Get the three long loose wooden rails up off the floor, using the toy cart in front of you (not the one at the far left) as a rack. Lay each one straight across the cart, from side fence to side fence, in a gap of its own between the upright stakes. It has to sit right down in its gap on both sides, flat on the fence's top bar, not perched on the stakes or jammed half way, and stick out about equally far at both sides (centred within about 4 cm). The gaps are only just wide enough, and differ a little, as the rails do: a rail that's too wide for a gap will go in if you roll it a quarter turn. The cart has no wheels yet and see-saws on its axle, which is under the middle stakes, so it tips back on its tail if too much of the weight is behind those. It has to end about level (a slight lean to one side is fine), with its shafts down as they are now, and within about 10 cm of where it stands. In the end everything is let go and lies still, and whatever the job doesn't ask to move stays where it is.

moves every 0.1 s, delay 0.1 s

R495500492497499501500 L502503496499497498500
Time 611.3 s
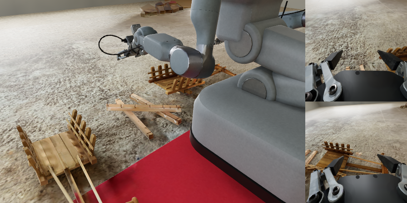C529 R585616636435556551562500579102e688553527 L460617575460558571588501548102e535574442

R489500484495498501500 L503506492498494496500
R480499471491495503491 L508511486496490493494e510502502
R473499461487493504491 L509514480494487490494e512502503
R468498453485492504486 L513517477493485488490
R463496448483492505491 L513518475493482487493
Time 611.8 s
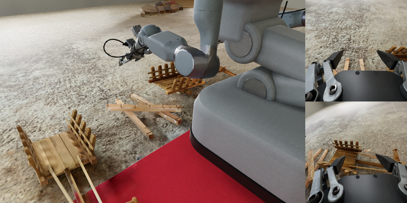C529 R577616623430561537556515581093e689553528 L462623567457568559577494563096e537575443

R460496445483491505486e503497516 L512520473491483489489
R461496446483491505490e504496522 L514519475492483488492e497502507
R463498446483491504486 L514519475492482487489e504504512
R462498445482491505491 L512518475492482487493
R461497445482491505487e492506519 L512520475492481487490
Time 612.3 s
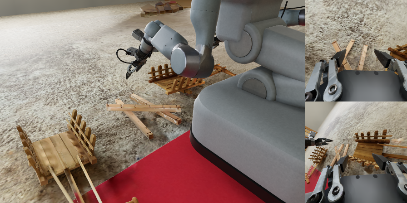C529 R557615592421561502540549578072e687553535 L470635551460586531547490588080e535575445

R462499446482492505491e495501530 L511521472492480487493
R470501454486492503489 L512522473492480486489e508504519
R476502461488493502493 L512522472492481486492e499502515
R483501474491496502494e496499521 L507518475493484489491
R489503483495497501500 L508515480494486491495
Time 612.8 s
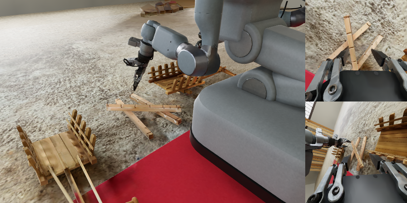C529 R542613570418553478527569567058e684555545 L476645537476597507513497599067e540577455

R496503493 L506511487496490493500e488500501
R499501498e504492517 L504508492498494495500e479498493
Re505491516 L498503493498498499500
R501503500
hold
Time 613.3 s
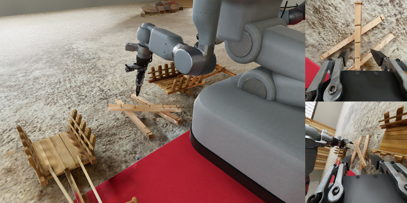C529 R541614568418553476526570566056e684553551 L478648533482598501503500600065e538577456

hold
hold
L500508500
L500516499
L500526496499500500492e481496488
L500532494499500500492e475495486
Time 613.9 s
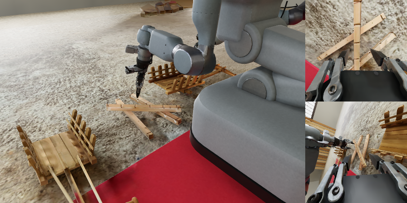C529 R541614568418553476526570566056e684553551 L478653534483598502502499600063e536577455

L498535493498500500488
L501536496499500499492
L500529497499500500491e483497497
L501522497499500500495e481496495
L498513498499501500495
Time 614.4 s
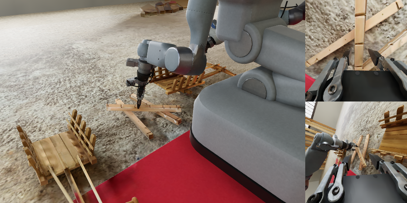C529 R541614568418553476526570566056e684553551 L478667532483599501502500600050e529575452

L500509499
L499505499500500500471
L499502499500500501472e491497496
L499501499500500501474e489497495
L499501500500501500485
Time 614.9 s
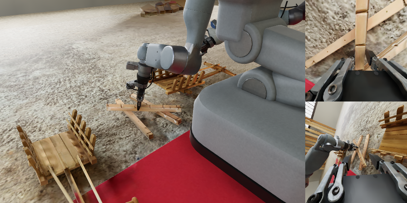C529 R541614568418553476526570566056e684553551 L478671532483598500502500600028e525574451

L499497500500501500485
L499493500500500500485
L500482500
L500473501
L505462508505502500490e494496486
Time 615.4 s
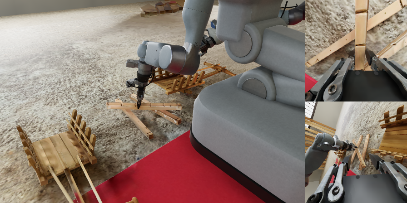C529 R541614568418553476526570566056e684553551 L478665531483599499502501600028e524574448

L511456514508504499490e495495482
L523458523513507498490
L533463533519508497490
L538466534520509496490
L539467533520510496490
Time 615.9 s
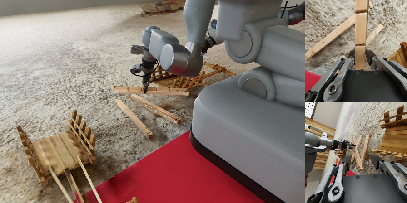C529 R541614568418553476526570566056e684553551 L489648542488597522511479597028e525572440

L538467534521509496490
L539468532520509496490
L539468532520509496490e499492481
L539468532520510496490e495492484
L534474526517508496490
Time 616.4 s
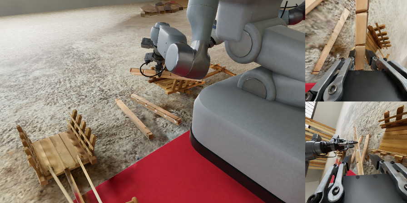C529 R541614568418553476526570566056e684553551 L510631562503580560524442577028e527568430

L529478522514507497490
L519485515509505498490
L513490510506503499490e490496498
L506495505503502499490e490497498
L503498501
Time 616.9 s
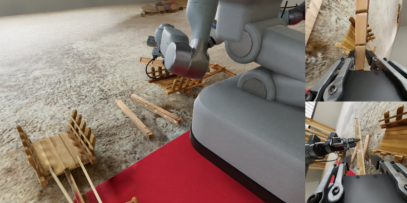C529 R541614568418553476526570566056e684553551 L519624569511570571527430566028e526567427

L500498501
hold
hold
L499498501
L499498501
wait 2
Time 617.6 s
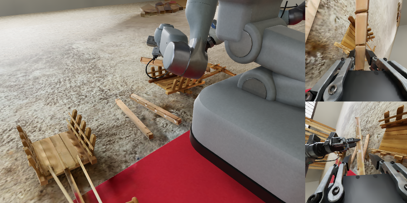C529 R541614568418553476526570566056e684553551 L519624569511570571527429565028e525566427

hold
R495503498
R490506497
R485511495e490503515
R482514495e488503520
R482516494500499499491 Le492497498
R480514494499500500491 Le490496498
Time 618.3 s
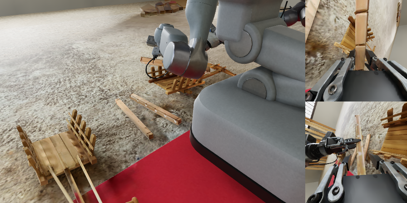C529 R533619566418553476526570566054e679556556 L519624570511570571527429565028e525566427

R483512495499500500489e487504514
R487510496500500499494e491499519
R493508499501499499495
R495504498
R498502499500500500474e499495513
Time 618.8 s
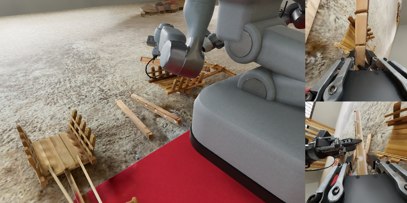C529 R527623564418553476527571565043e674558561 L519624570511570571527429565028e523566427

R499500499500500500475e501492516
R501501500501499499477
R500501499500500500486
R500501499500500500487 L501500500500500500514e495498499
R500500499500500500487e501493512 L501500500500500500507e494497499
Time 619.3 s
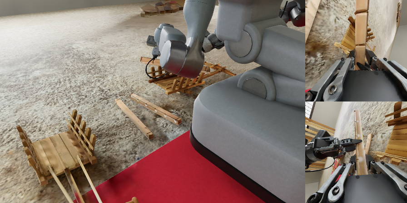C529 R527623564418553476527571565026e673556565 L519624570511570571527429565029e522565426

Re500492515 L501499499500500500521
L500500498500500500515
L498494490500500500511
L496488483
R503499507502502499490e502493508 L492483471498500504500
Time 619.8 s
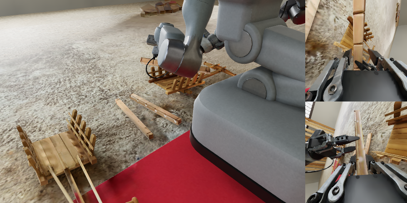C529 R527624564419553476527571565026e674554568 L519620567511569571527429565049e520563423

R505501513504503497490e504491509 L490481462497501507500
R510503521507505494490 L487502465494503514500
R513502527509508493490 L484524473492504521500
R517503535512510491490 L487538479490505521506
R518504538513511490490 L488544481490505521506
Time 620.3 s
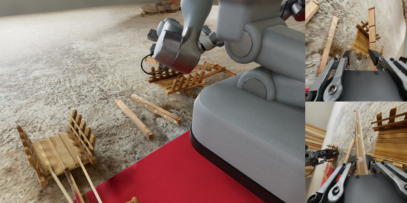C529 R533627577424565495543557570026e676551569 L512624552494577563548447569051e518557415

R518503540513511490490 L485545484490505521507
R519503540513511490490 L488546483490504520500
R519504541513511490490 L487545484490504521505
R519504540513512490490 L488547482489505521500
R519504540513512490490 L489540484491504518500
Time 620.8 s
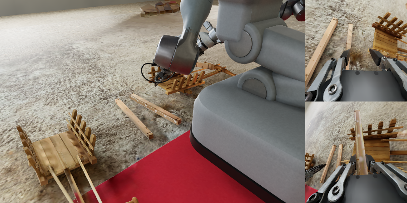C529 R544630599440576527567528569026e676552568 L503644545467579552569483570059e518560419

R518504540513511490490 L491535486493503515500e512510509
R516504536511510491490 L494525490495502510500e511508507
R514505530509509492490 L497519491496501506500
R509504520507506494490 L497509495497500503500
R505503513504503496490 L500504498
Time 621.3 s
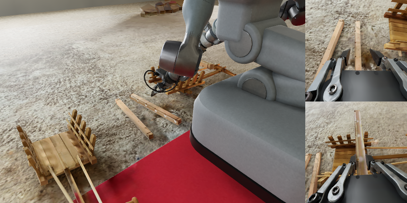C529 R551632616458576550580505560026e672556567 L500654541456577547573500568059e521563422

R503501506
R501500503 L499502499
L500502499
L500501499
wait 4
R501509501501500501490 L500508499
R502519501 L499516499
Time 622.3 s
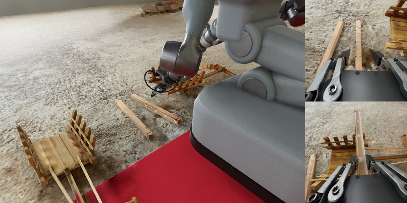C529 R551633618459575552581503559026e670557566 L500655541456577546573500569059e521564424

R504528497500501500490 L499526499
R504528496 L499532499
R502524496 L499536498500500501493
R502521498 L498536497500499501493
R501517498 L499530496499500500491
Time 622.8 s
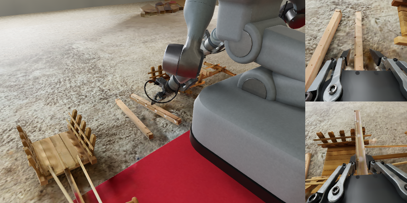C529 R552645617460575553581503558026e668559565 L500670541456576547572499569055e524566428

R500514499 L499522497499500500494
R500511499 L498513499499500501495
R500509499 L500509500
R500505499501500500514 L500504500500500500469
R499502499501500500513 L499502500500500500470
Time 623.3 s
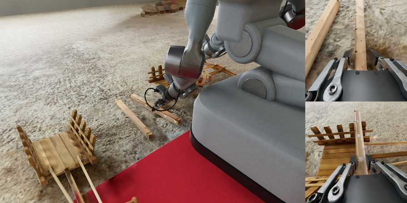C529 R552649617460575553581503558027e667560564 L500677541456577546572501569040e525568431

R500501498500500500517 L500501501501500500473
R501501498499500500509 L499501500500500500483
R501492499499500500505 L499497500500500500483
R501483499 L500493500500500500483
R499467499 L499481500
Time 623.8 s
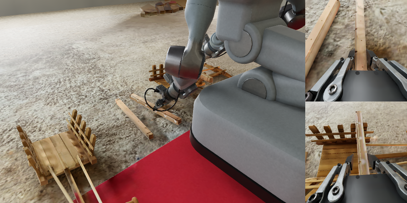C529 R553647617460575553582502558044e667560564 L500676541456577546572500569030e525568430

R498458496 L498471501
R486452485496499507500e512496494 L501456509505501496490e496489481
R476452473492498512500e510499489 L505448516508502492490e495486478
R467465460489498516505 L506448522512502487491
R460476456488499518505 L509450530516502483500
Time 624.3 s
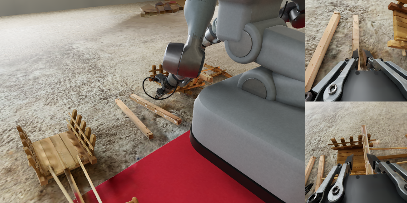C529 R544625609449573546579519558045e672558562 L503656546466577554573485567013e523564423

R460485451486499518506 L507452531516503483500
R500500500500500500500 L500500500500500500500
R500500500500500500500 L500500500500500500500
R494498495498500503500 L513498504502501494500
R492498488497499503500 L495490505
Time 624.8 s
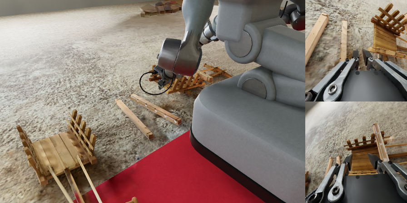C529 R536622600440570538576534556050e671560559 L505648552477574563571468563013e520561420

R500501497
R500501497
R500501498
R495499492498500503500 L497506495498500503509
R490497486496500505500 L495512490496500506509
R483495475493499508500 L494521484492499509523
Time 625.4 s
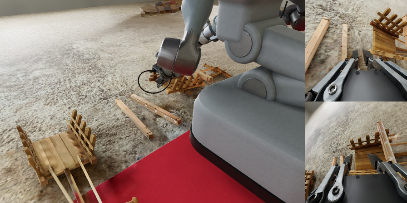C529 R534622597438569537575538555050e671561557 L504649550474574561572473564020e520561420

R477492469491499511500 L493525481490498512519
R471490461489499514500 L494530481490498512527
R468489457488499516500 L494533481490498511518
R472493461489498514505 L495539486493498508510
R478496468491499510505 L497542492496499505500
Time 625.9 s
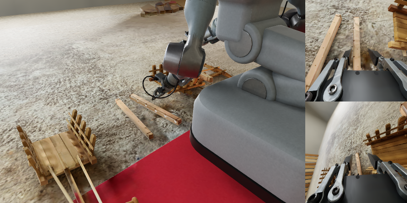C529 R519615580421557524561564547052e669564551 L500663542457576548573498569051e524565425

R486498478494500507500e495507483 L499537495
R490499482495499505500e497505485 L499529497
R498502492498500502500 L499518499
R500502498 L499512499
R501502499 L500505501500500500467
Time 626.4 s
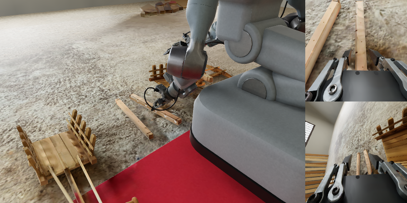C529 R515614574417552520555571544055e667566546 L499676540455577546573501569051e527568430

R501501498 L501502502501500500467e506501500
R501501498 L501501501501500500470e505501500
R501501498 L500502499500499499483
L500502499500500499483
L500502499500500500483
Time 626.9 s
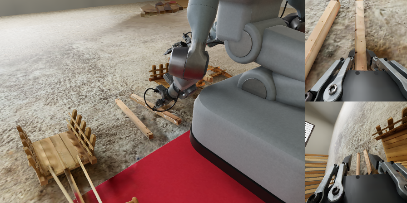C529 R515615574417552520556571544055e667566545 L499676541455576547573500569030e528568430

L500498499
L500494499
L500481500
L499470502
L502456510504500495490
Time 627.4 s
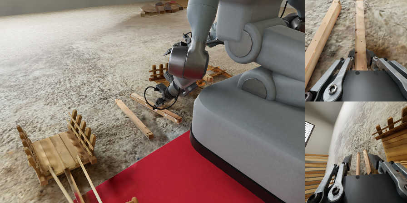C529 R515615573417552520555571543055e667566545 L500671540455577546573501569030e526567427

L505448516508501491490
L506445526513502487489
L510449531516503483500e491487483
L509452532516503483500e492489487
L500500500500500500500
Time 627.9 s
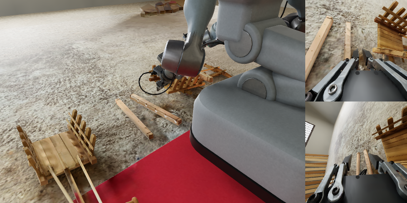C529 R515615573417552520555571543055e667566545 L505647552477574564571468563013e522561420

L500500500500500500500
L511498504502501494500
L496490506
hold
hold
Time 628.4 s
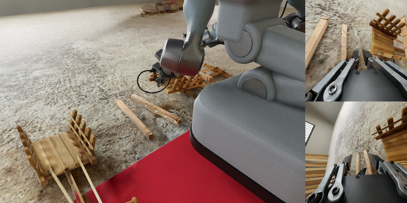C529 R515615573417552520555571543055e668566545 L505647552477574564571468562013e521561420

hold
R502500497 L496504499496500500507
R505500494 L493509498492500501507
R508500489 L487513499489500501517
R511500486 L486518498485500501514
R511500485 L482519498484500501521
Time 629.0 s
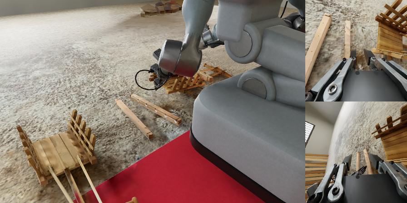C529 R518615570417552520555571543055e670565544 L500653550477584550572480567029e520564426

R511500485 L483518500484500501515
R507499489 L482524498484500501519
R505499492 L483527499484500501513e480507539
R502499498 L488535497489500501505e476502531
L490538500494501502500
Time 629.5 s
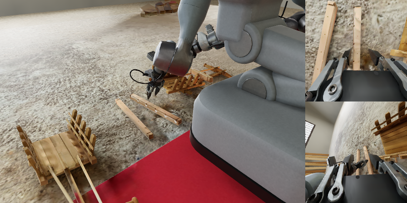C529 R522614565417552520555571543055e674563542 L493665550477593528572498569053e516569441

L496535495496500501500
L500526498
L500516499e489497507
L500511499e486495506
L497505499500501501467
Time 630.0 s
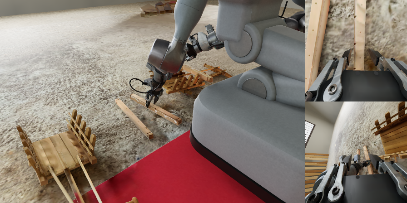C529 R522614565417552520555571543055e674563542 L493676549476594525572500569052e512569447

L499503499500500500467
L499502499500500500470
L499501500500500500483e491496502
L499501500500500500483e491496503
L499501500500500500483
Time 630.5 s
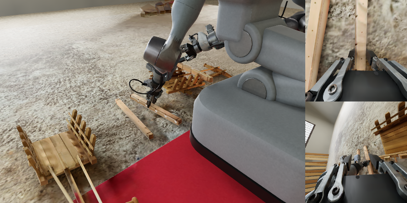C529 R522614565417552520555571543055e674563542 L493677549476594525572500569030e509568448

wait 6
L499499500
L499497500
L499494500
L499492500
L499494500e490495500
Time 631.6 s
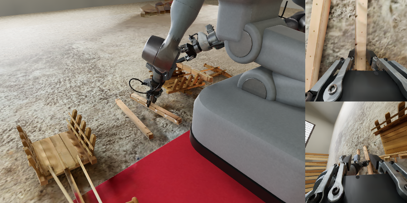C529 R522614565417552520555571543055e674563542 L492675548477594525572500569030e507567448

L500496500e489495502
L498497501
L500498502
L499499501
L499499501
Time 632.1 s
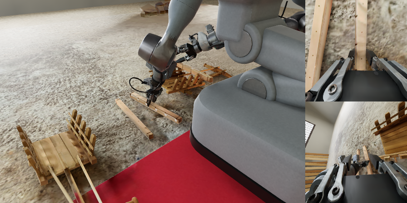C529 R522614565417552520555571543055e674563542 L492674548476594525572500569030e504566447

L499499501
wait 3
L500495500
L500491500
L501482501
L501475501
L503464507503501497490e484488492
L505458511505501494490e479484490
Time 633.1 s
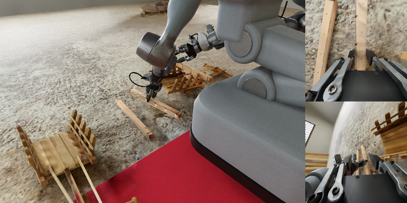C529 R522614565417552520555571543055e674563542 L493664548479594525572498569030e501563444

L504456520510502491490
L509458528513503487490
L507462527513503486490
L508464527513503485490e478480494
L507466526513502485490e477479496
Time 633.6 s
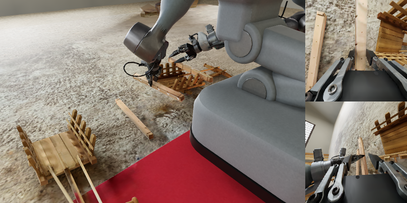C529 R522614565417552520555571543055e674563542 L498645560502589545571467562030e493556439

L505467526513502486490
L508468526513503485490
L506468525513502485490
L503473521511501488490e486487503
L503479517508501490490e485487505
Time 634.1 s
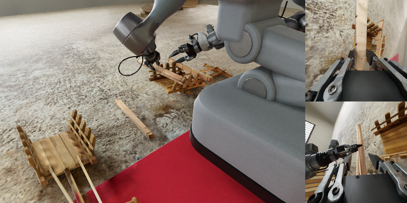C529 R522614565417552520555571543055e674563542 L503628574526572564560436548030e486549438

L501487511505502493490
L501491508504501495490
L500497503
Le495495502
Le495495502
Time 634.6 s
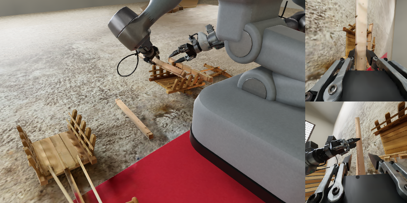C529 R522614565417552520555571543055e674563542 L503624577532566568556429543030e483547440

hold
hold
hold
R495503501
R491507503
R485511504
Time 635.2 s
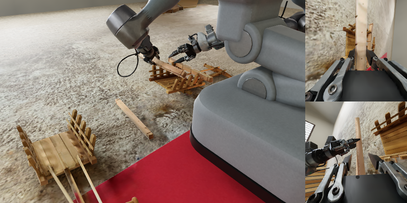C529 R520615566417552521555571543055e672565542 L503624577532566568556429543030e481545440

R481514504 Le491491503
R479515504500499500492 Le489489504
R479515504500499499492
R483513503500499499490
R487509502500500500494
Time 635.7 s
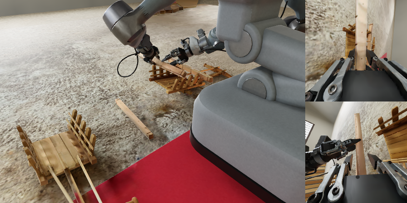C529 R510622568417552520555571544047e663569542 L503624577532566568556429543030e479542441

R492507501500500500495
R494504500 Le493492503
R497502500500500500475 Le492491504
R498501498500500500475
R499501498500500500476
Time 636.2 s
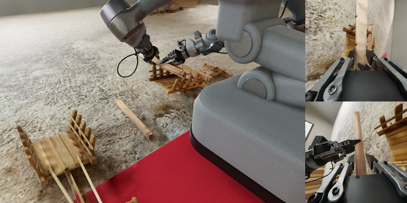C529 R508624569417552520555571544026e660570543 L503624577531566568556429543030e477540442

R500501499500500500486
R500501499500500500486 L501499500500500500514
R500501499500500500486 L500499500500500500505e495494502
L500499499500500500519e494493502
L499500498500501501514
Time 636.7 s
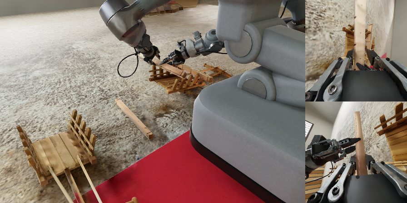C529 R508624569417553520556570544026e660570543 L503623577531566568556429543038e476539441

L497494491500501500511
L494488484
R504501505501500498490 L486482472498500502500
R510502511503500496490 L484479464498500503500
R518503522507501492490 L477499458495501510500
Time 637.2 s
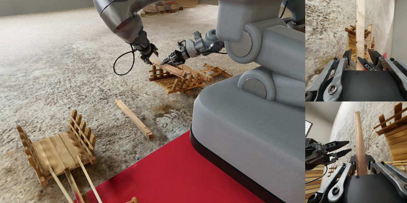C529 R510625570419555521558568545026e660570544 L497616567530568567557431544050e474531435

R524503530509501490490 L474521456492503516500
R529503536510501488490 L475536457490503518506
R534504541512502486490e509494508 L473542459489502518506
R534504542512502486490e507495506 L475545459489502518507
R535506540512502485490 L473545459489502519500
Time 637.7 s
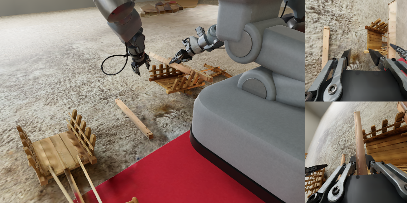C529 R525629588434567534572543554026e664567549 L482632547508584554577460550055e473524428

R536507541512502485490 L472545458489502519505
R535505541512502486490 L473545459489502518500
R530504536510501487490 L479540465491502515500
R525504530509501489490 L483533470492501513500
R518503522506501493490 L488523479494501509500
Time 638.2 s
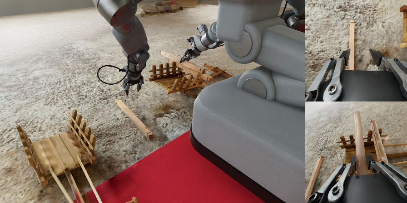C529 R540632605450572548580516558026e667565554 L470649530484590540585492551060e474527428

R513504513504501495490 L493517486496501505500
R506501507502500497490 L495509493498500503500
R502500503 L500504496
R501500502 L502502499
L502501499
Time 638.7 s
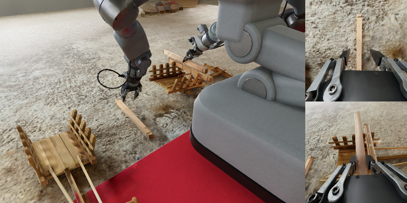C529 R544633609455573552581508558026e667564555 L467655526478591536586500551060e475529429

L502501499
L502501499
L501502499
L501502499
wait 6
R500509500 L500507500
R500518499500501500490 L500515500
R500523498 L501525499500500500493
R499524497501501500490 L500531498500500500493
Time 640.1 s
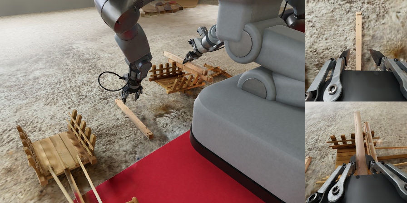C529 R544638610455572552581508557026e666565555 L467660526478590537586500551059e476533431

R499521499 L500535497500500500488
R499520497 L498535496499500500492
R499515499 L498528496499500500491
R499513499 L497521497499499500495
R499511499 L498513498500499500495
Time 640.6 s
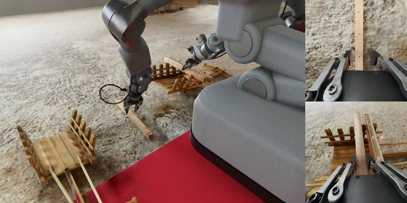C529 R544647609456572554582508557026e663566554 L468675526478591536586500551045e479540435

R499509499 L499508500
R499505499500500500514 L499504499500500500475
R499502499500500500507 L500502500500500500476
R500501498499500500511 L500501500500500500477
R499500498499500500505 L500501500500500500488
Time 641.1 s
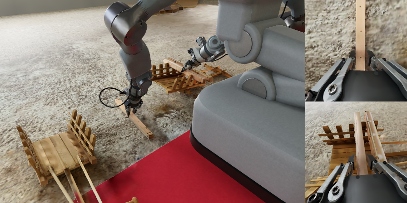C529 R544649609456572554582508557034e663567554 L467677526478590537586500551025e480542436

R500492499 L500501500500500500488
R501483500 L500500500500500500488
R503469501 L500499500
R505460501e514494496 L500497500
R514453507499500504505e526486498 L500495500
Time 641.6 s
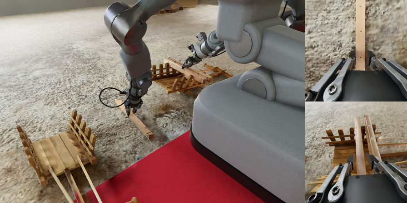C529 R545639610456573553582507557038e668563555 L468677526478590537586500551024e480542436

R525452512497500506505 L500493499
R539464521496500507510 L499493499
R543474525494500509508 L499494500
R544486524495501507510 L498496501
R537488521496501506506 L498498501
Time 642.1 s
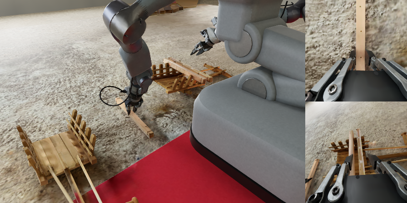C529 R562623620447571547580524555050e685550557 L468675525478590537586500551024e480541435

R525494512497500504505 L498498500
R518496510499500502500 L498498500
R510500503e505495496 L498498501
R505501502e502500495 L498498501
L498498501
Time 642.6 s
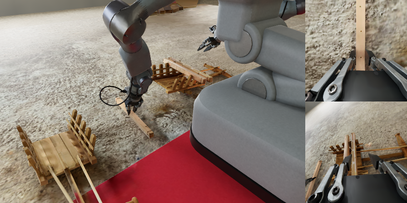C529 R569621624444570545579529555055e693541558 L468675525478590537586500551024e480541435

L498498501
L498498501
L498498500
hold
hold
hold
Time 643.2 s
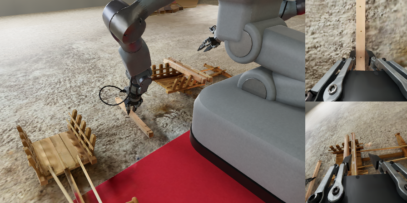C529 R570622624444570545579529555055e693541558 L468674525478590537586500551024e479539435

hold
L500494500
L500488500
L501475502
L502466504
L512461518
L522460529
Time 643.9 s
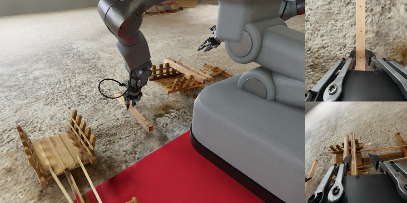C529 R570622624444570545579529555055e693541558 L467664525477591535586501552024e477536433

L534465543
L536471549502500499490
L541475553503499498490e511529522
L538475551e513530525
L538475549
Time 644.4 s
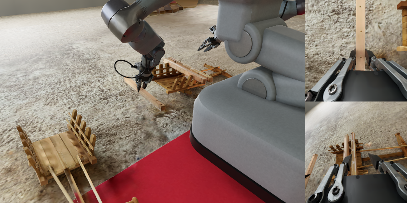C529 R570622624444570545579529555055e693541558 L484648548477590536585500553024e479543441

L537475549502499499490
L537476550
L538478550
L537481550502499500490
L535484550
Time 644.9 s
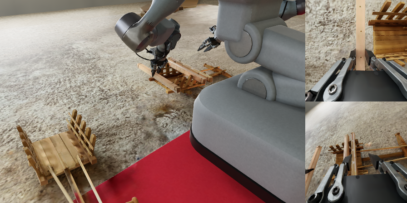C529 R570622624444570545579529555055e693541558 L500638569477590537584499554024e486554458

L538489550
L537491550501499499490e520510554
L537495549e522506554
L535498550
L532502542
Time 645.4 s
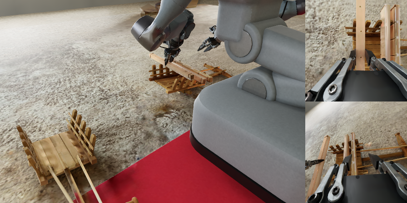C529 R570622624444570545579529555055e693541558 L521632597478589539583497555024e497561485

L525504535500499500490
L514505523
L511503516e503492522
L504502507e497492513
L501500504
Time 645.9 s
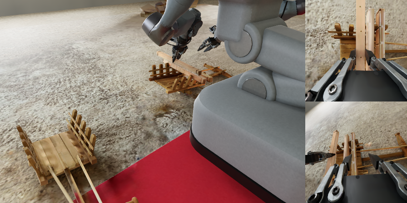C529 R570622624444570545579529555055e693541558 L528633608477589539583497556024e505561499

hold
L502501501
L502500501
L502500501
L502500501
L502500501
L502500501
L502500501
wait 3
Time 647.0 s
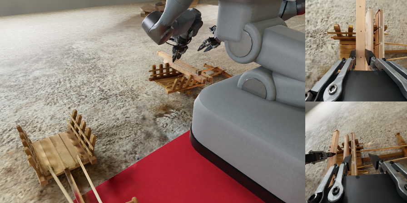C529 R570622624444570545579529555055e693541558 L529633609477589539583497556024e504560500

hold
L499507500501499501490
L498514499
L498519496
L497518497
L497518498e499498503
L498518498e499497504
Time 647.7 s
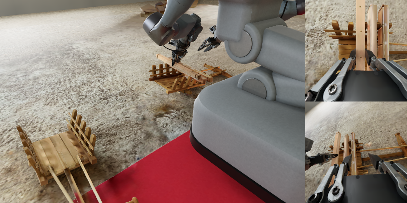C529 R570622624444570545579529555055e693541558 L528641608476589539582496557024e505561499

L497515499
L497513499
L498510499
L499509499
L499505500500500501514
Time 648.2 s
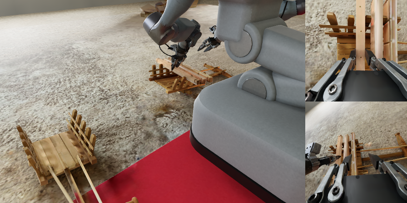C529 R570622624444570545579529555055e693541558 L527647608476589539582497557024e505561500

L500502499500500500509
L500501499499500500512e496496504
L500501498499500500506e495495504
L497492500
L499485499
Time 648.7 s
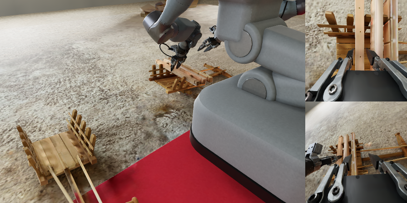C529 R570622624444570545579529555055e693541558 L527647608476589539582498557037e504559501

L501471500
L502461499
L501453490501500500515
L498451480501500500515
L497461474501501499524
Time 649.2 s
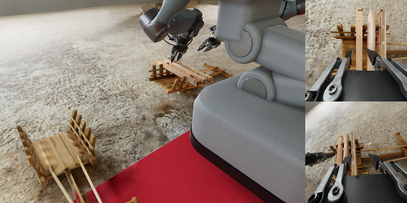C529 R570622624444570545579529555055e693541558 L527630605475589538582499558045e500557500

L498469474501501499516
L497481478500500499515e481491489
L500487486500500499508e484489496
L497493494500501501505
L499498497
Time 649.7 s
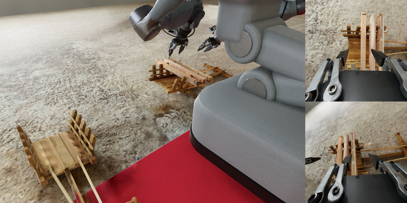C529 R570622624444570545579529555055e693541558 L526619595476589539582497557070e492554493

L499501498
L498501499
L498501499
L498500498
L498501498
L498501498
L498501499
L498501499
L498501498
L498501498
L498501499
L498501499
L498501499
L498501498
L498501498
L499500499
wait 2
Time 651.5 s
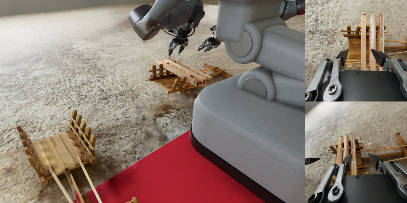C529 R570622624444570545579529555055e693541558 L526619595476589539582497557070e491554493

hold
hold
hold
hold
hold
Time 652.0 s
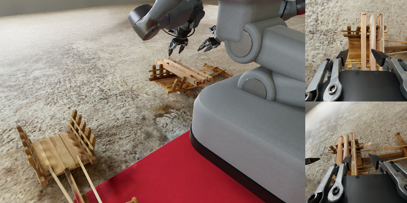C529 R570622624444570545579529555055e693541558 L526619595476589539582498557070e491554493

hold
hold
hold
hold
hold
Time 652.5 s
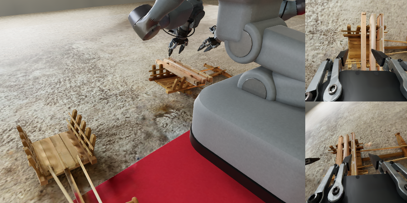C529 R570622624444570545579529555055e693541558 L526619595476589539582498557070e491554493

done
